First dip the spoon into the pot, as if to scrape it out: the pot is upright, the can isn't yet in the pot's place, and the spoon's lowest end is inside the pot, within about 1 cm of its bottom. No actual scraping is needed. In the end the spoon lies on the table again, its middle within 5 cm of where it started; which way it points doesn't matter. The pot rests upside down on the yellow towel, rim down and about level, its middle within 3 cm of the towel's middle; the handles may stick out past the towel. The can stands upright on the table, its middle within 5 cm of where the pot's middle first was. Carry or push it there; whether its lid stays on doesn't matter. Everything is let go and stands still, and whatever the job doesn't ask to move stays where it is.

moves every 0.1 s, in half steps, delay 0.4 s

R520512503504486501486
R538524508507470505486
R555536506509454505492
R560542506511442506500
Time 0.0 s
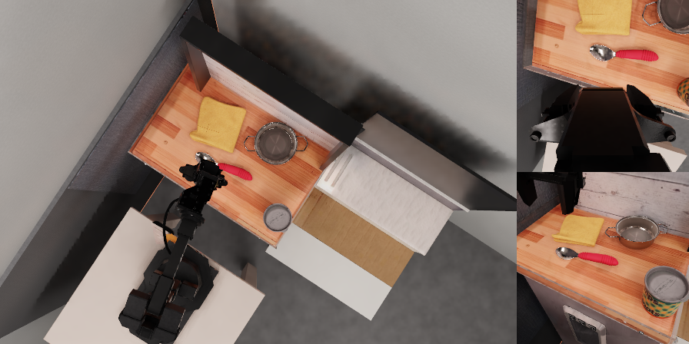C587 R470844269490599508405488530056

R554540503514438509500
R549540501515436512500
R542538501518436509500
R538540501518436509500
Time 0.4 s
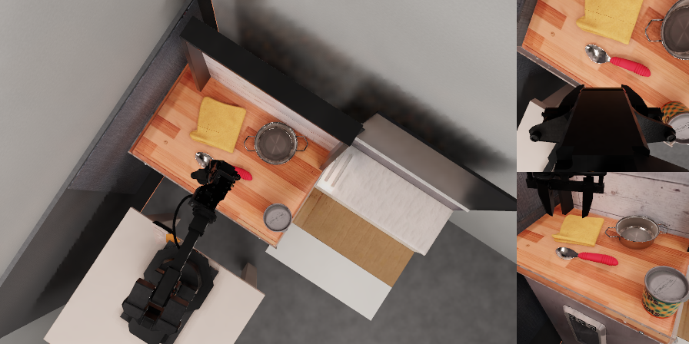C587 R478849270484598508402485490043

R533540502523436507500
R528546504523438507500
R519552505523442507500
R514556508526444505500
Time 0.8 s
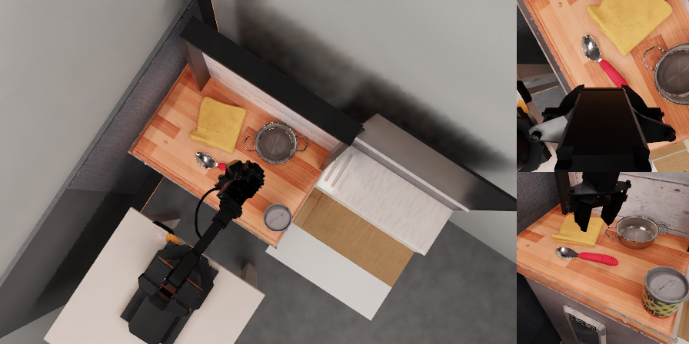C587 R487855270474596511421485441043

R493560506516464504500
R476564506505482504500
R477542504500490504500
R484520498499496504500
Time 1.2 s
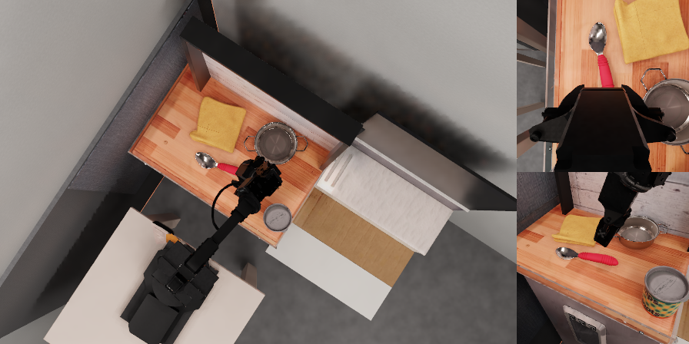C587 R491864271463592513459496409043

R491506501
R493504502
R493504502
R492504503
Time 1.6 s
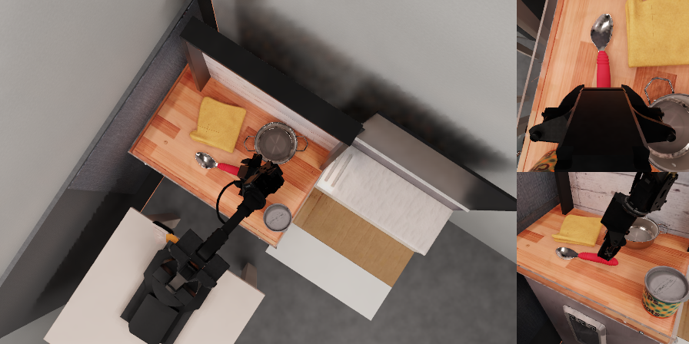C587 R491871272462591513465498406043

R493504502
hold
hold
hold
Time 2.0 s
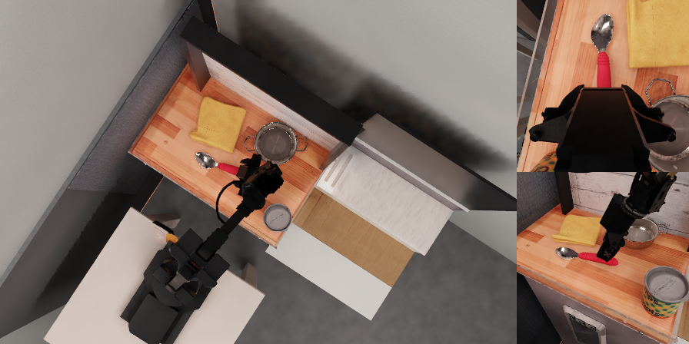C587 R490871272461591513465498406043

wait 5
R492514503
R485530505
R481538506
R478540507
R488524504499498502460
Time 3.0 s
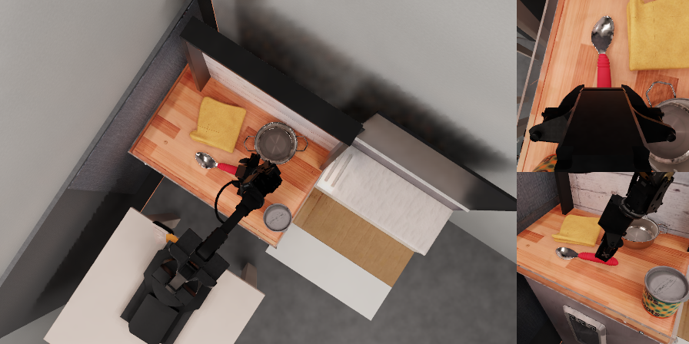C587 R489872273462591514464499407043

R494510500497498501460
R500502500499500502471
R500500500500498500479
R500500500500500500479
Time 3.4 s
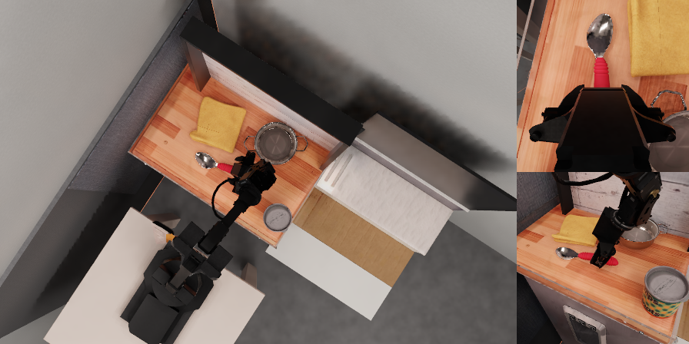C587 R486879274461591513465499406030

R500500500500500500479
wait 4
R506468502499502497490
R511436504498504495490
R535406503486512482490
R563388502478520468490
R585394500472526460490
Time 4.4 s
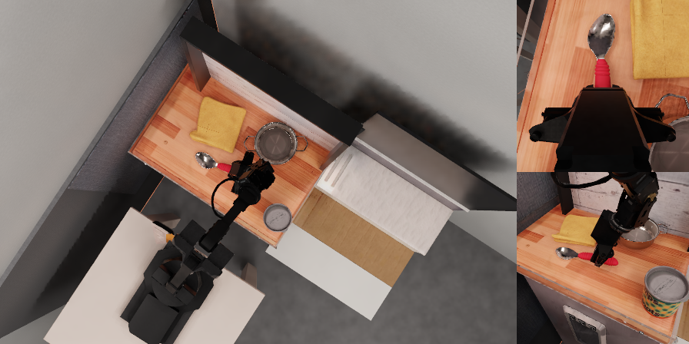C587 R485879274460591512464497407022

R602406496468532456490
R610420499468534449490
R613428500469536446490
R593460507472532449490
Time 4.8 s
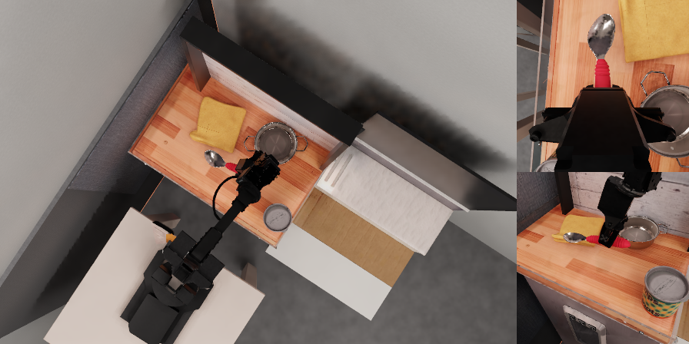C587 R496861272476597499451487414022

R573486515479526454490
R537522516485516471490
R508544518492508486490
R498532510495502496490
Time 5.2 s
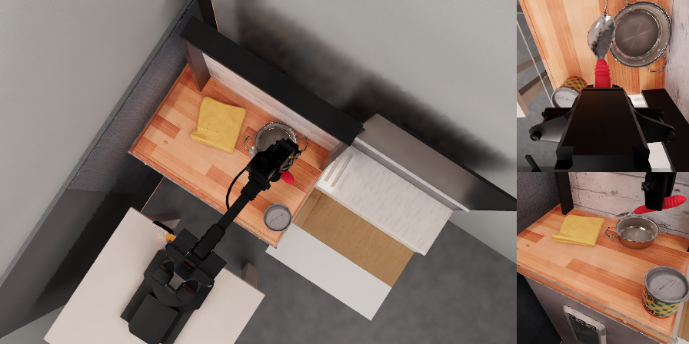C587 R514848272506598481430491429022

R499510504
hold
R503496499
R503496499
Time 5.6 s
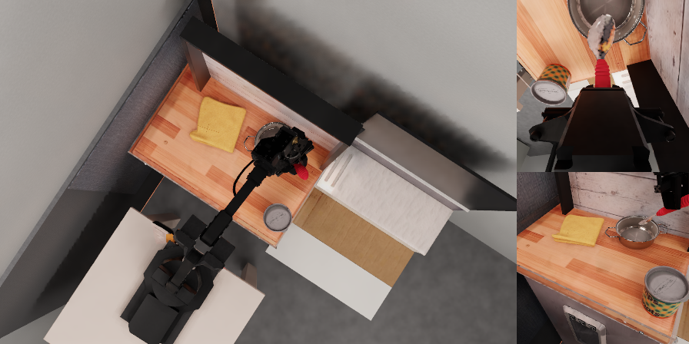C587 R521852275520594471422498438022

R503496499
R503496499
hold
hold
R495518507
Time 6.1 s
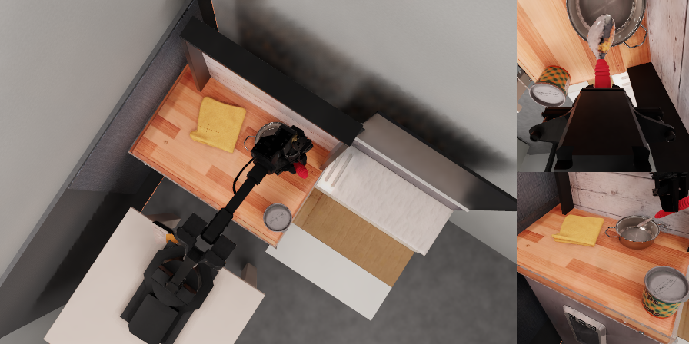C587 R521852275521593471422498438022

R489542511
R486554514
R484558515500498500490
R488536510
R493514502
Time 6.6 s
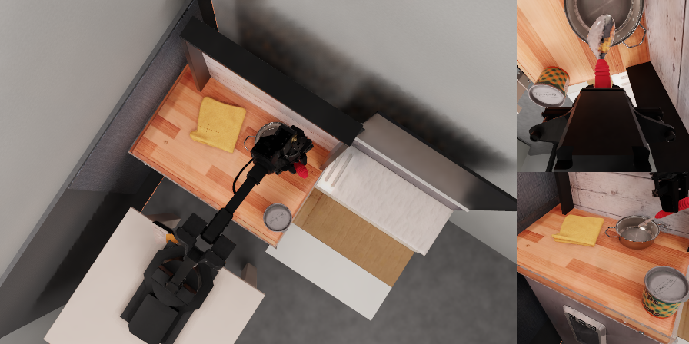C587 R521854276522593472421500439022

R500502500
hold
hold
R512464490
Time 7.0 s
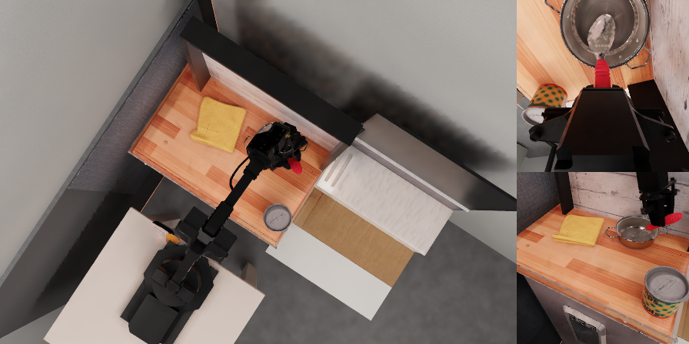C587 R519862278522593472422499438022

R522426481503500499490
R517414477504496506490
R513412477507492511490
R480450480506476528490
R449482487507460543490
R425508495511452549490
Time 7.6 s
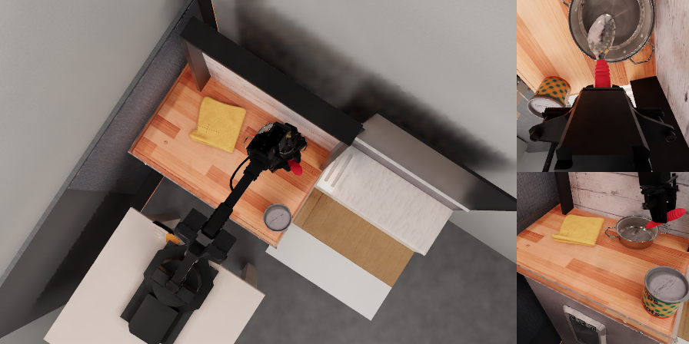C587 R520854276521593471424496435022

R411526503517448551490
R406544505522446549490
R406554505527448549490
R404574504527450547490
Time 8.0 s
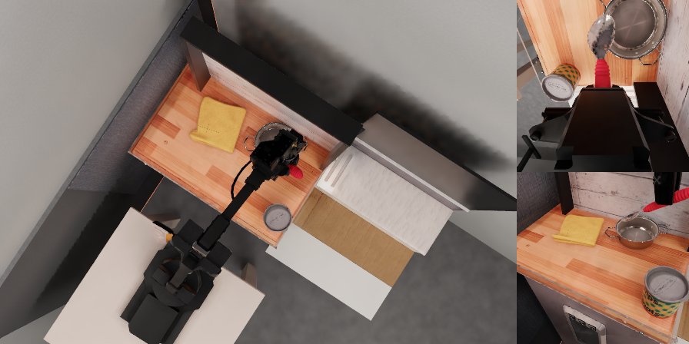C587 R512849274501597478447482417022

R409590504528452545490
R435586503520466531490
R457580501511480521490
R478560500505492510490
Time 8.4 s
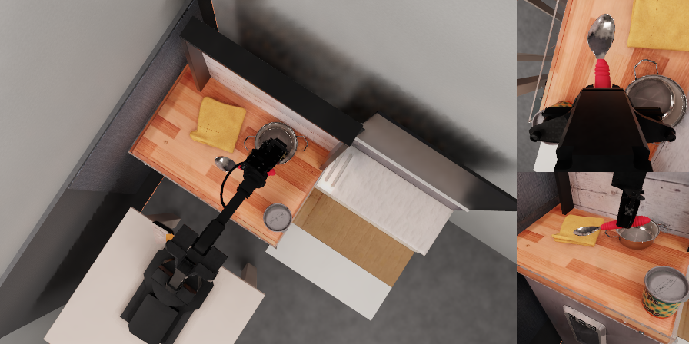C587 R497859275476596489483485403022

R488546498
R494524498499500504514
R494510500500500504510
R496504500501500503508
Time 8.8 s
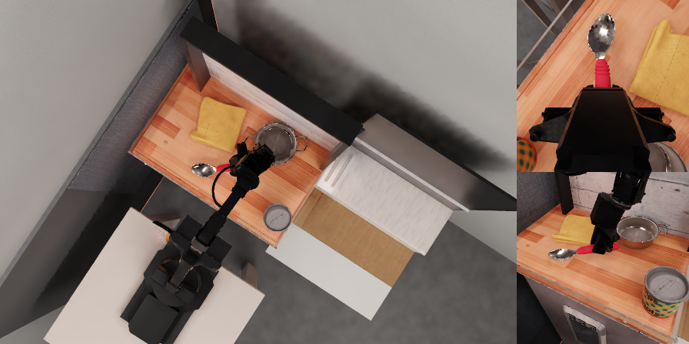C587 R486875276461592495507498400022

hold
hold
hold
hold
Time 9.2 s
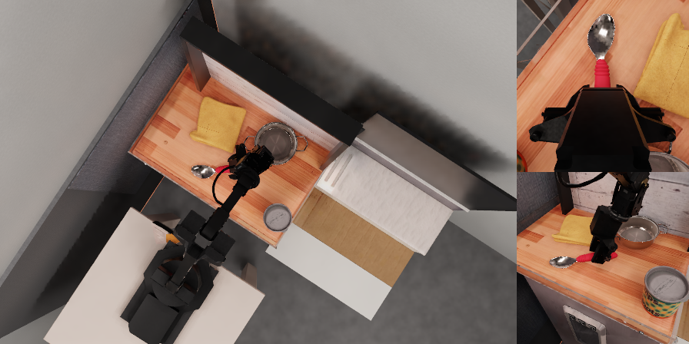C587 R485879276460591495508498400032

hold
hold
hold
hold
R516472502498506495500
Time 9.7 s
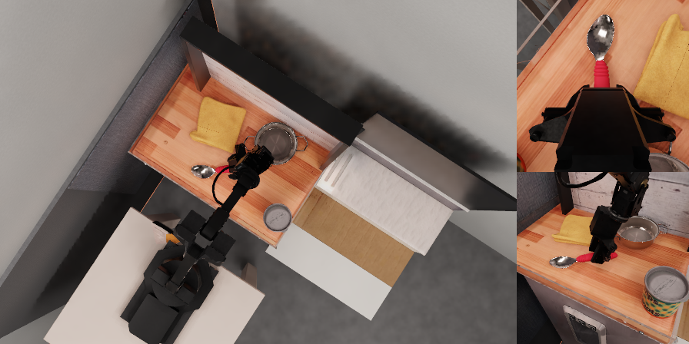C587 R485879276459591496507498400031

R532446506497512490500
R529440513491532478488
R522442526489548462488
R509456522488556457493
R498464523491556456500
R493470523496556454500
R493476523499556452500
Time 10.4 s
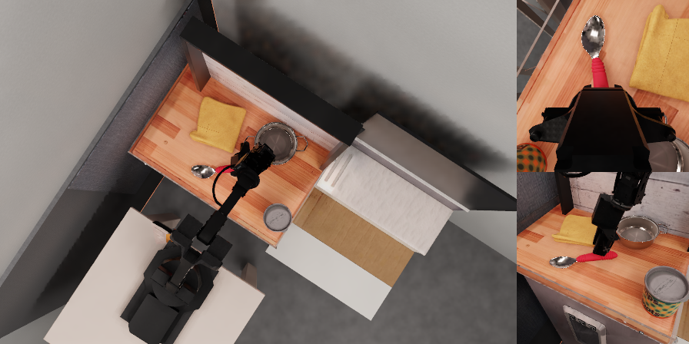C587 R488873276466594495489490401024

R493478525505556453500
R492480527509556454500
R489490524513556456500
R488496525517554455500
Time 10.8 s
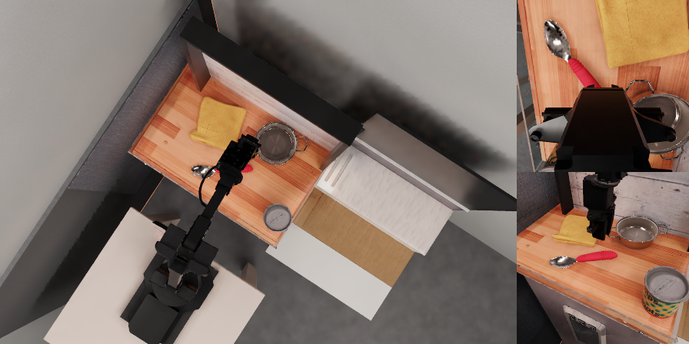C587 R489868281499600495438496421020

R489498524523552457500
R492498527527552457500
R495508519526546465500
R496516516524538471500
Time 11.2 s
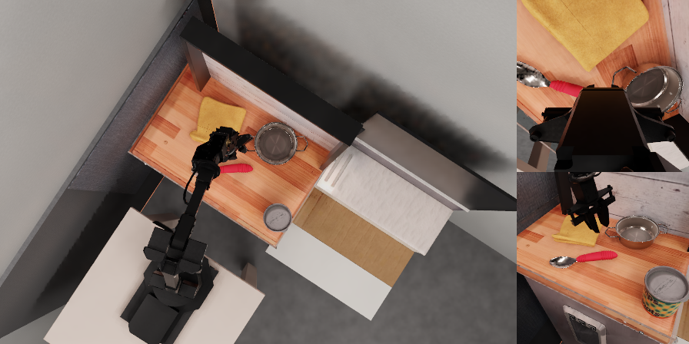C587 R488866285530595496413526458020

R512528507513520483500
R529536502502506494500
R526526495
R517510496
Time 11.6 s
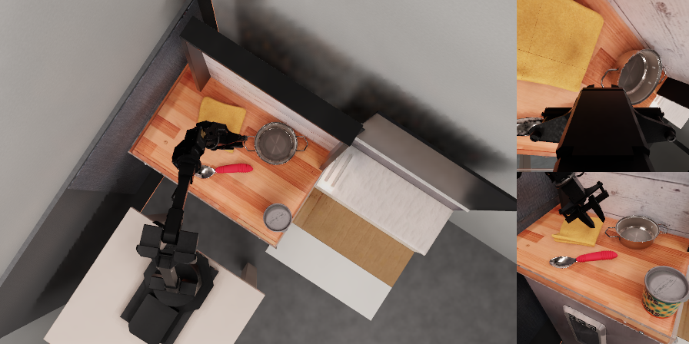C587 R487866289551586498414551494020

R509498499
R509496499
R509496499
R506496500
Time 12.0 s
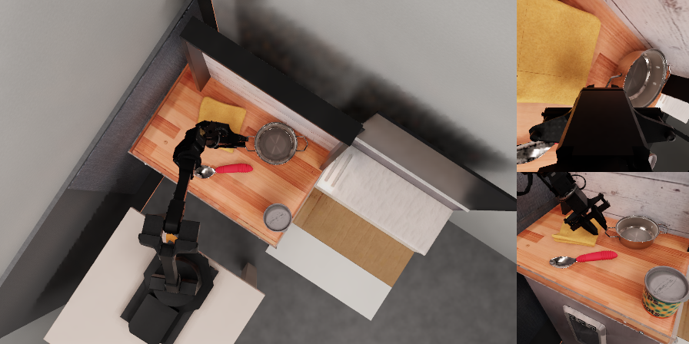C587 R489872290555584498416555500020

R504498500
hold
hold
hold
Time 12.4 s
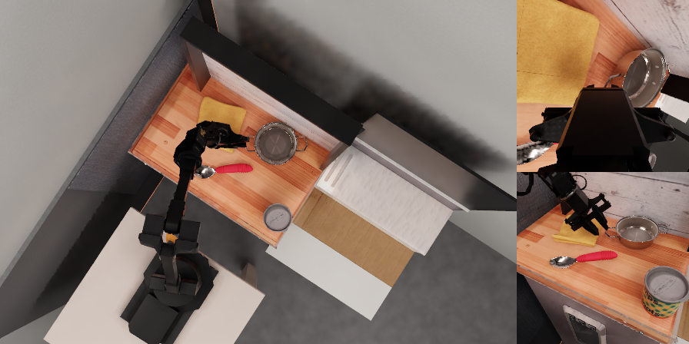C587 R489872290555583498417555500020

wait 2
R506506500
R511512500
R513518499
R512522496
R512522496
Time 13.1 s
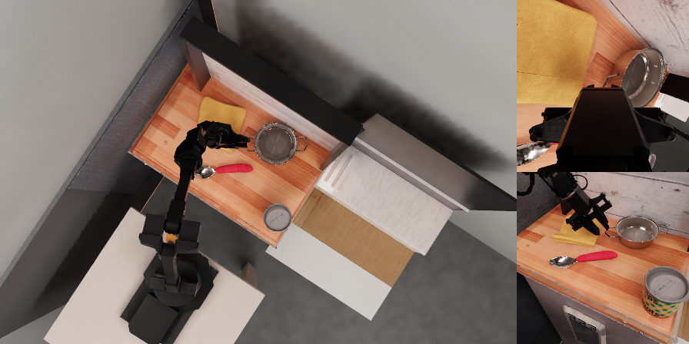C587 R490872290556583499417556500020

R512522496
R508516495498500499488
R504508495498500499488
R499504497499500502495
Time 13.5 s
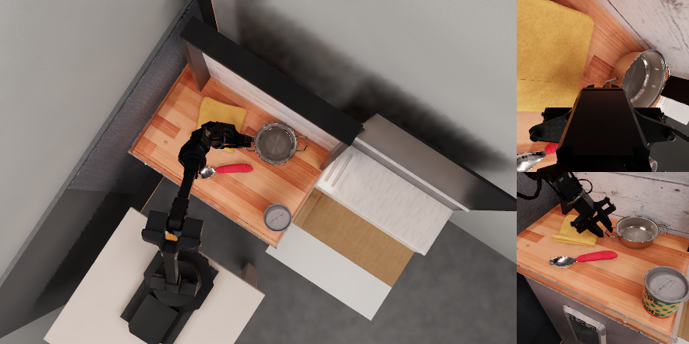C587 R492874290556583499417556501020

R499504497
hold
R501504498
R501504498
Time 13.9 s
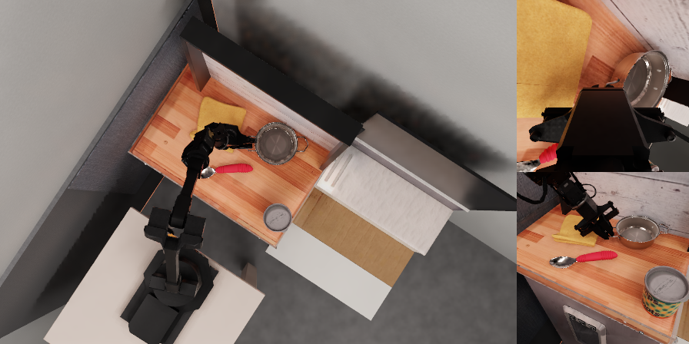C587 R494876290556583499417556500009

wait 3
R494476504501500498500
R488450510503498499500
R489438513
R494434511507498498500
R514424509507498498492
R532414506504500500493
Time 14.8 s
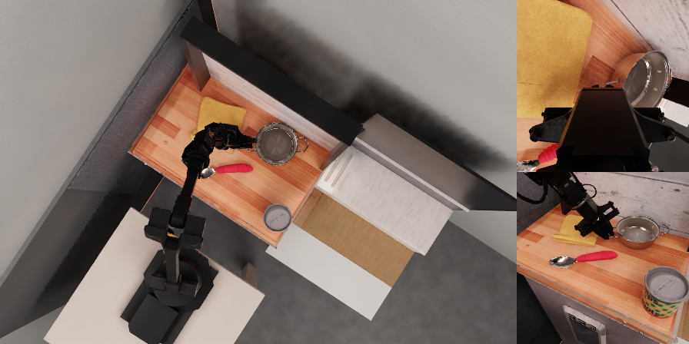C587 R494876289555583496417555499009

R537402505507504498494
R533396504510506497494
R519410505512504507495
R507422509514504518500
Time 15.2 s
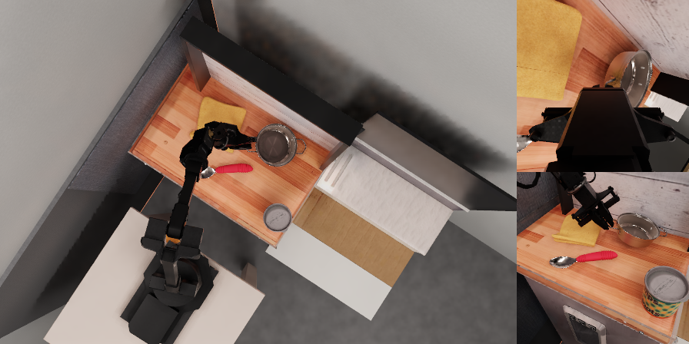C587 R495865289555584497416555496007

R496432511518512537500
R486434514523518552500
R478434519524526554499
R473432522525532552499
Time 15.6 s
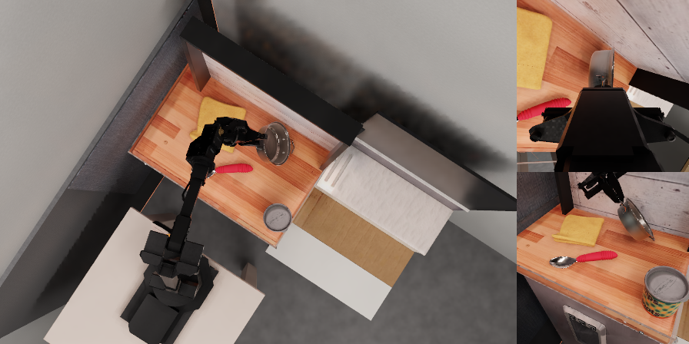C587 R499852289551586497414551499003

R463442524523532553499
R459458525520530555499
R460476526519526556499
R461492524516522559499
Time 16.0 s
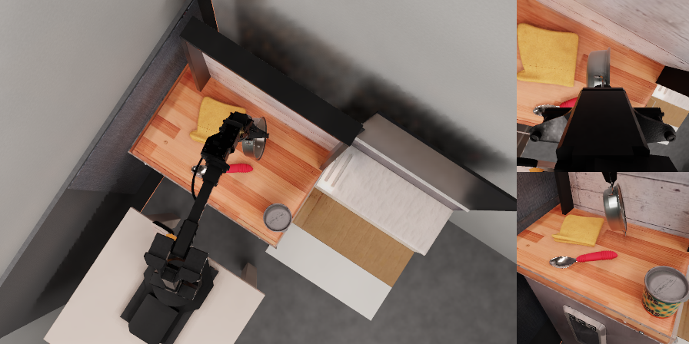C587 R493842293511599505403510521003

R470514518516518559499
R475532516517512558499
R488548508512506541499
R496558505507504526499
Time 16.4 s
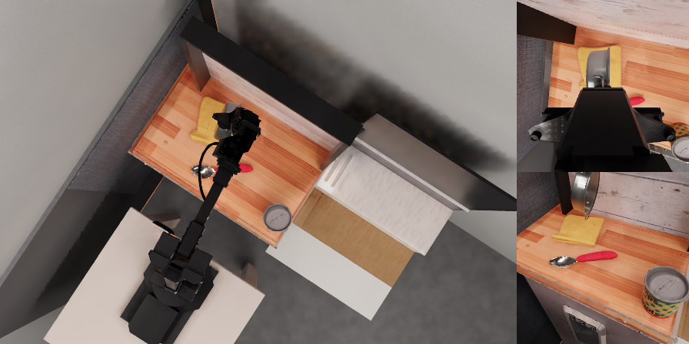C587 R485837297477596518411472536003

R499532502504502512499
R499506502
R497492503
R497488503
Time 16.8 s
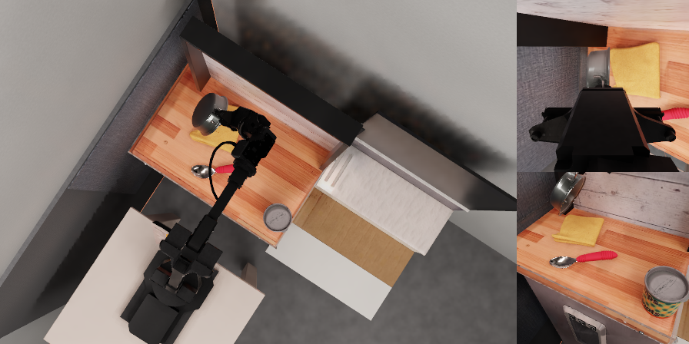C587 R481846300447580529430439538003

R497488503
R497488503
R499490502
R497492501
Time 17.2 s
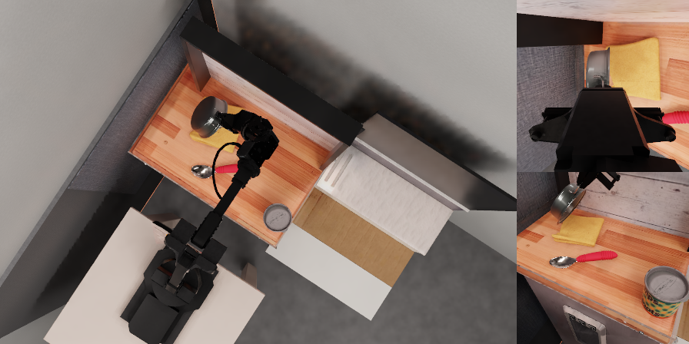C587 R480850300445579528432438539003

R499494502
R499494502
R500496500
hold
hold
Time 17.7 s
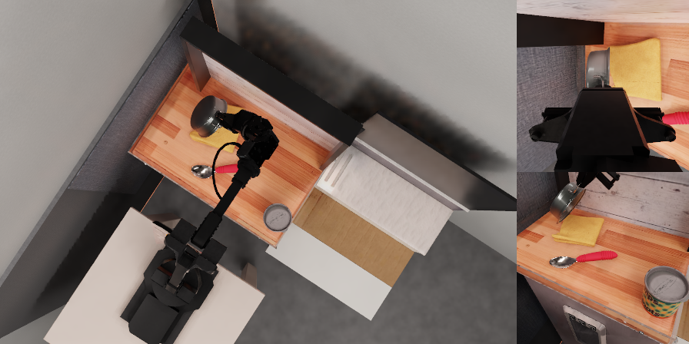C587 R480849300445578529432438539003

hold
hold
R507518494508500514499
R515540489515498527499
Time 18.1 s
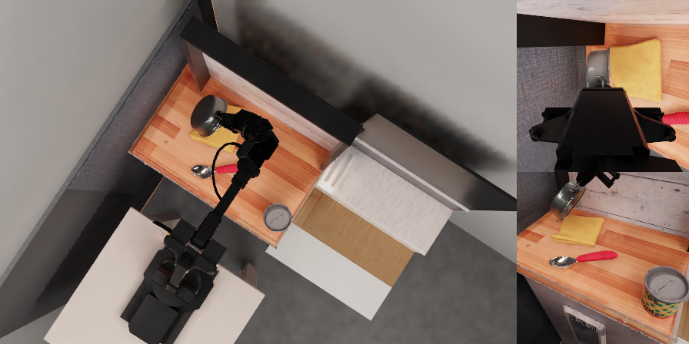C587 R480849300445578529432438538003

R524560481513502535499
R526576476507502539499
R526576478501502530499
R526576478496502522499
R526574478490502503499
R526578478482502485499
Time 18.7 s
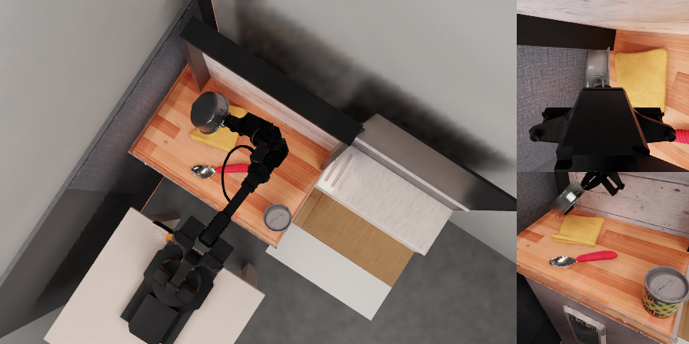C587 R483852300434564539441423526003

R516584480475500476499
R507594477471500474498
R501588479474500479500
R497580480475498482500
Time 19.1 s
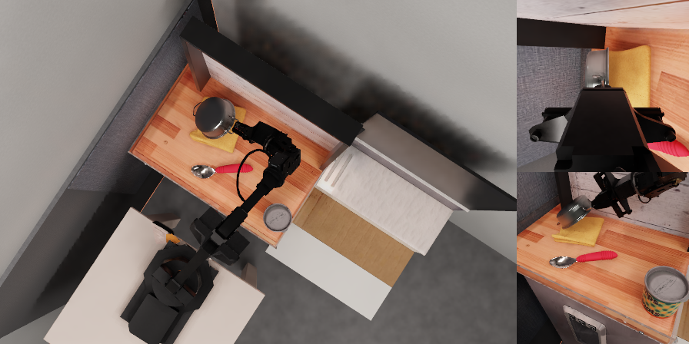C587 R487861298428556541449417524003

R494562481481496488512
R492546482486496497511
R487534482488496504509
R492520488493498502500
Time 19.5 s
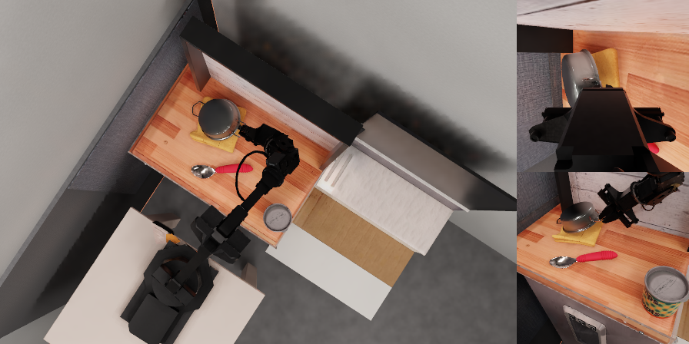C587 R491870297440571538437430533007

R493520491493498502500
R493518491493498502500
R494514493
R496510494
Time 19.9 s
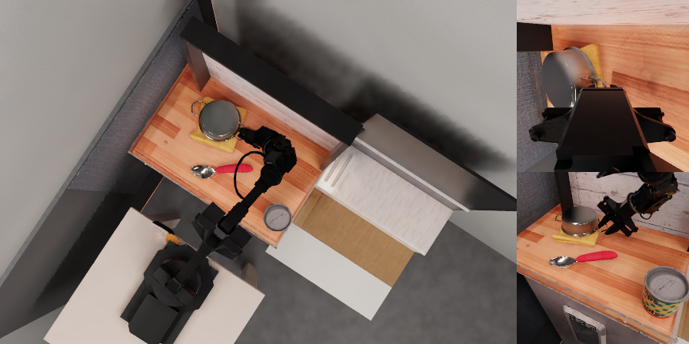C587 R491875295443575533434434537017

R498508495
R499506497
R498504499
hold
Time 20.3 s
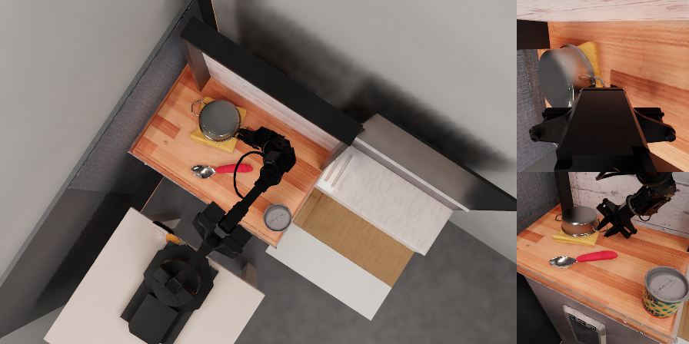C587 R490876295443576531434435537017

hold
hold
hold
R520474493503500499500
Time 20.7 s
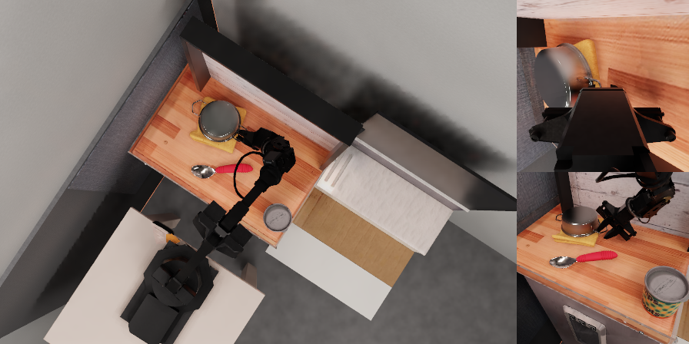C587 R490878294442576530434435538018

R541448488
R538440463505498491500
R534440444510498485500
R526438414513496477522
R519446392514494475522
R519444381513494471513
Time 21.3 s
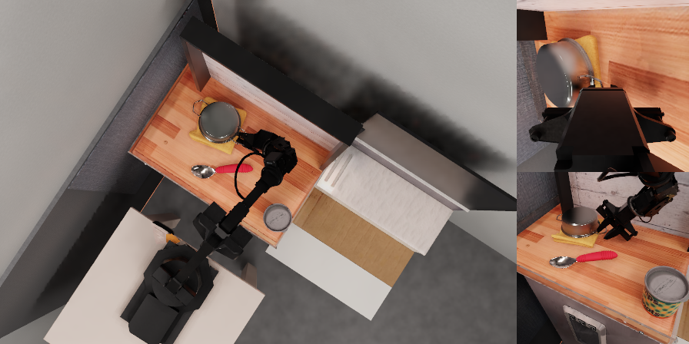C587 R493873291442577528433436537018

R520448379512496468500
R520452379513494466500
R521456377513492466500
R531464377511492459500
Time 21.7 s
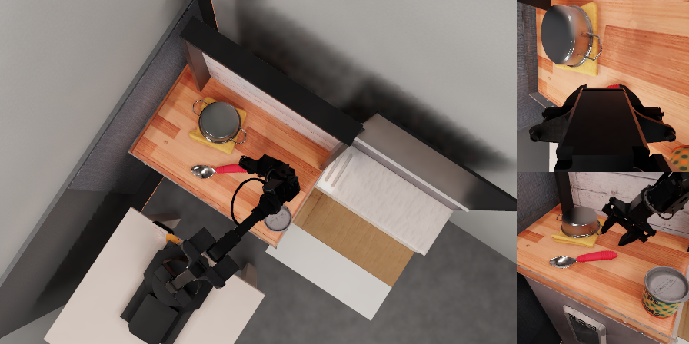C587 R495865271451582529421444526039

R540470376511490455500
R552488398507490453500
R558506415505492453500
R548536458503490465500
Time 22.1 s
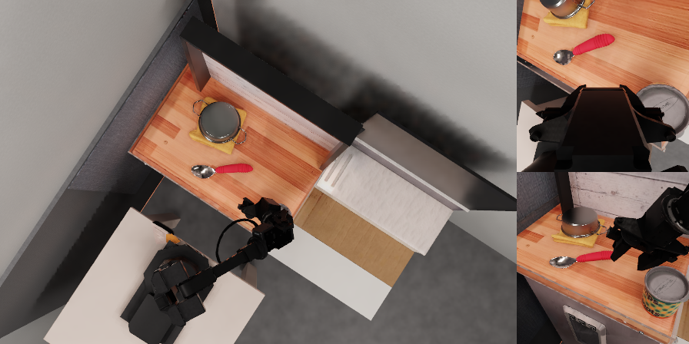C587 R498858248468589531408463512039

R538560491501490475500
R520570514500492487500
R504574523
R498542516
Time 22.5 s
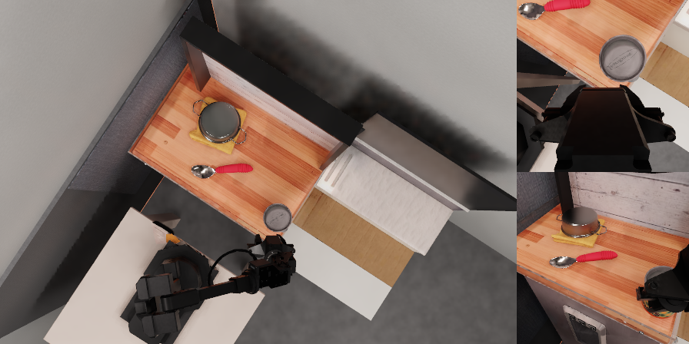C587 R508860232494594533400493501039

R497516507
R500500504
hold
hold
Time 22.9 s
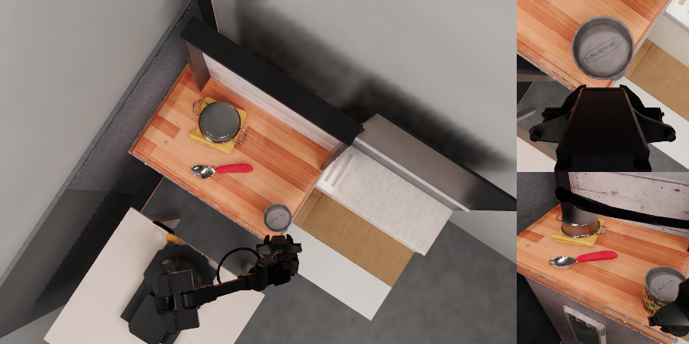C587 R510872234497595532400498497039

hold
hold
hold
R508498514501502498500
R514494526501502496500
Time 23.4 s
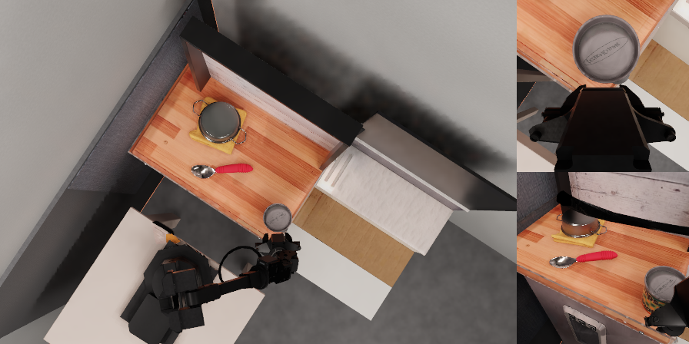C587 R510872234497595532400498497039

R508496546
R506496558
R499498566
R498498568
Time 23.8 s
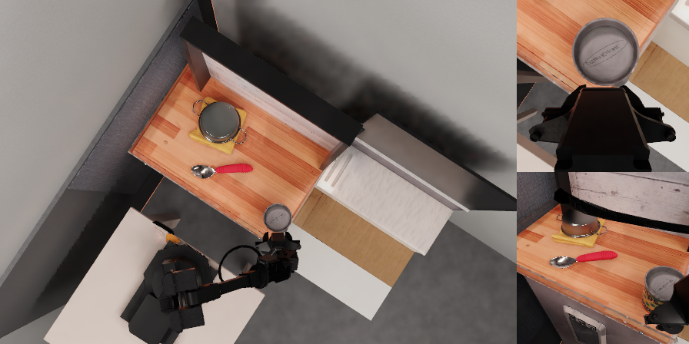C587 R510873236497594533400498497039

R499498566
R499498566
R497500565
R496500567
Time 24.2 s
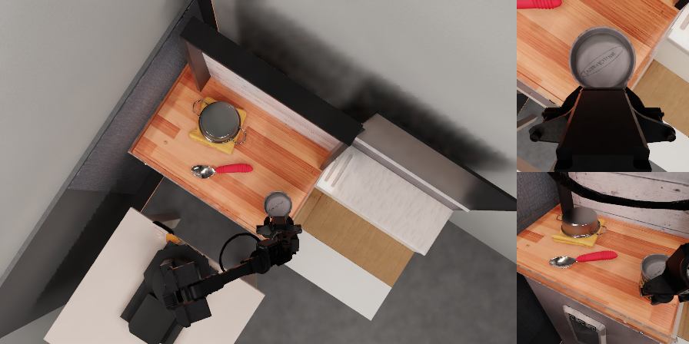C587 R511872247498595533400499499039

R496500567
R496498567
R496500562
R495500558498496499500
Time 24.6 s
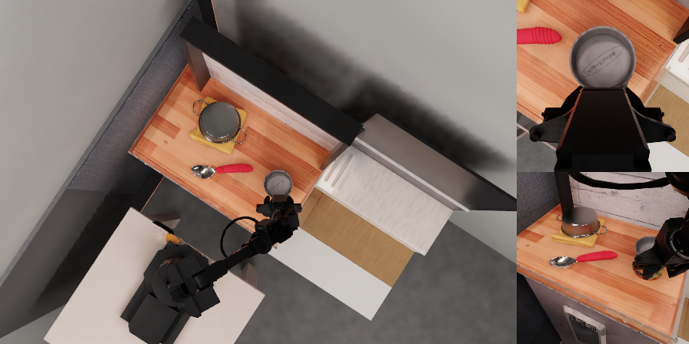C587 R511872259499594533400499499039

R495502552
R497500548
R496500544
R497500542
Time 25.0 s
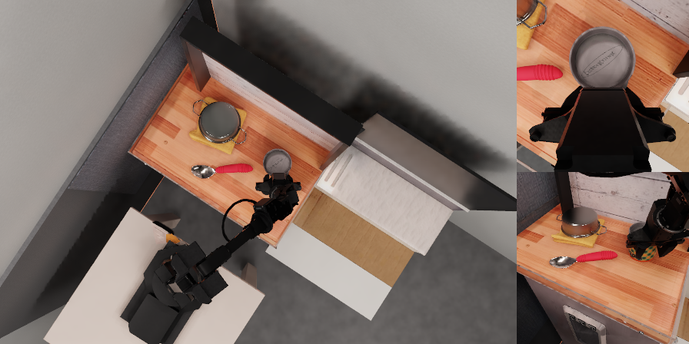C587 R511872271498594533400498500039

R496500526
R496500509
hold
hold
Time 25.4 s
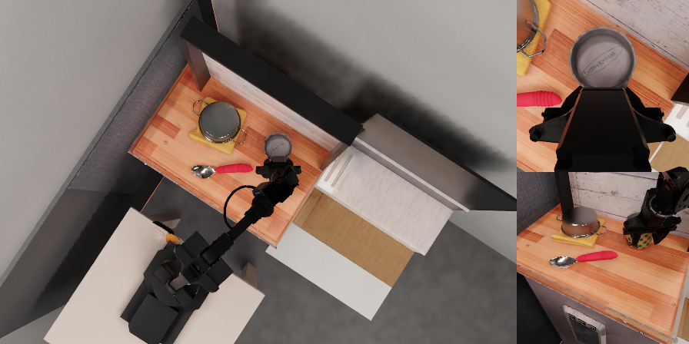C587 R511872280499594534400499500039

hold
R501480475500498500517
R504460450501500498517
R509426442503504497510
R513400438503506497500
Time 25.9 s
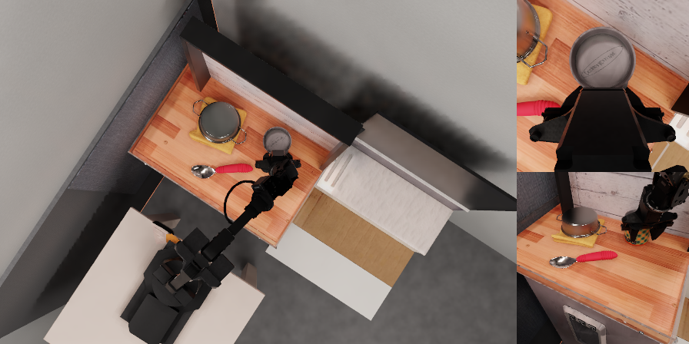C587 R511872281499594534400499499039

R515396461504504495500
R516404480503504493500
R513442494503504493500
R510472497505502493500
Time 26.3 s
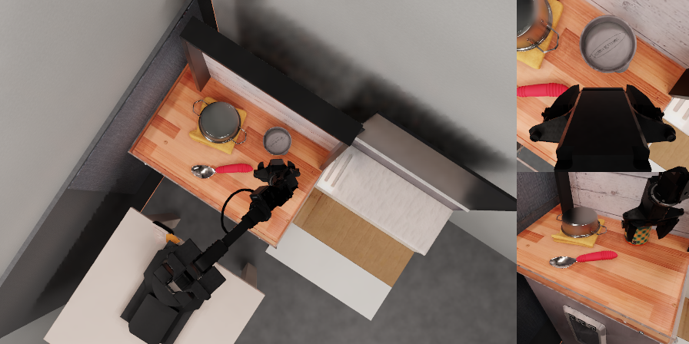C587 R510864274497594533400497497056

R504490495
R506492496
R506492496
R506492496
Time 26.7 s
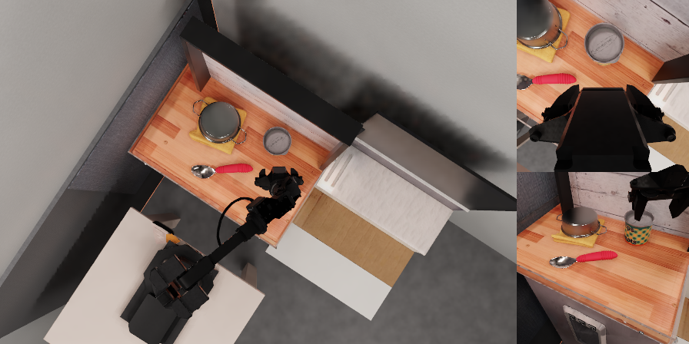C587 R510851271498594533400499498056

R504492495
R503496497
hold
hold
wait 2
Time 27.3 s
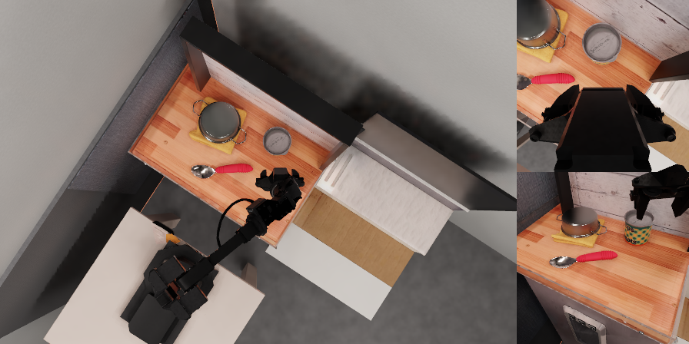C587 R511850270500594534400500499056

hold
hold
hold
hold
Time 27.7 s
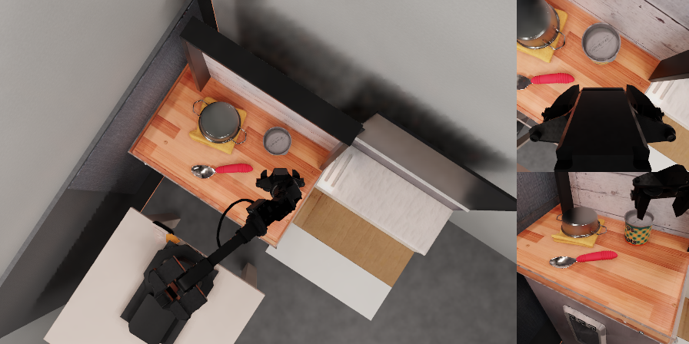C587 R511850270500594534400500499056

hold
hold
hold
hold
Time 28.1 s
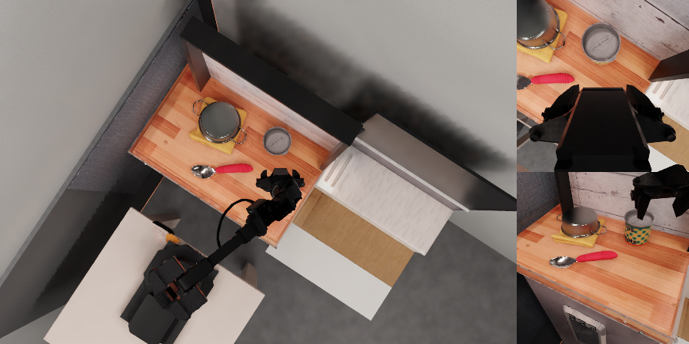C587 R511850270500594534400500499056

hold
hold
hold
hold
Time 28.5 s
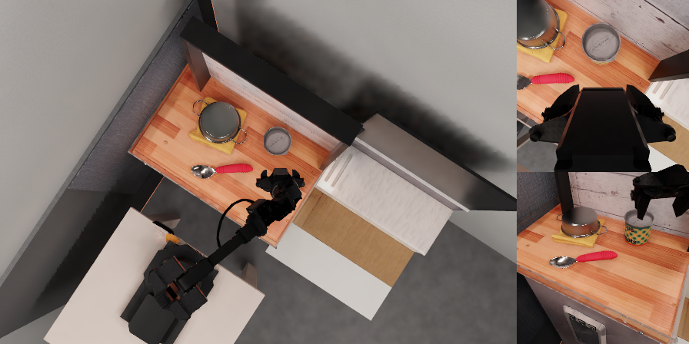C587 R511850270500594534400500499056

done
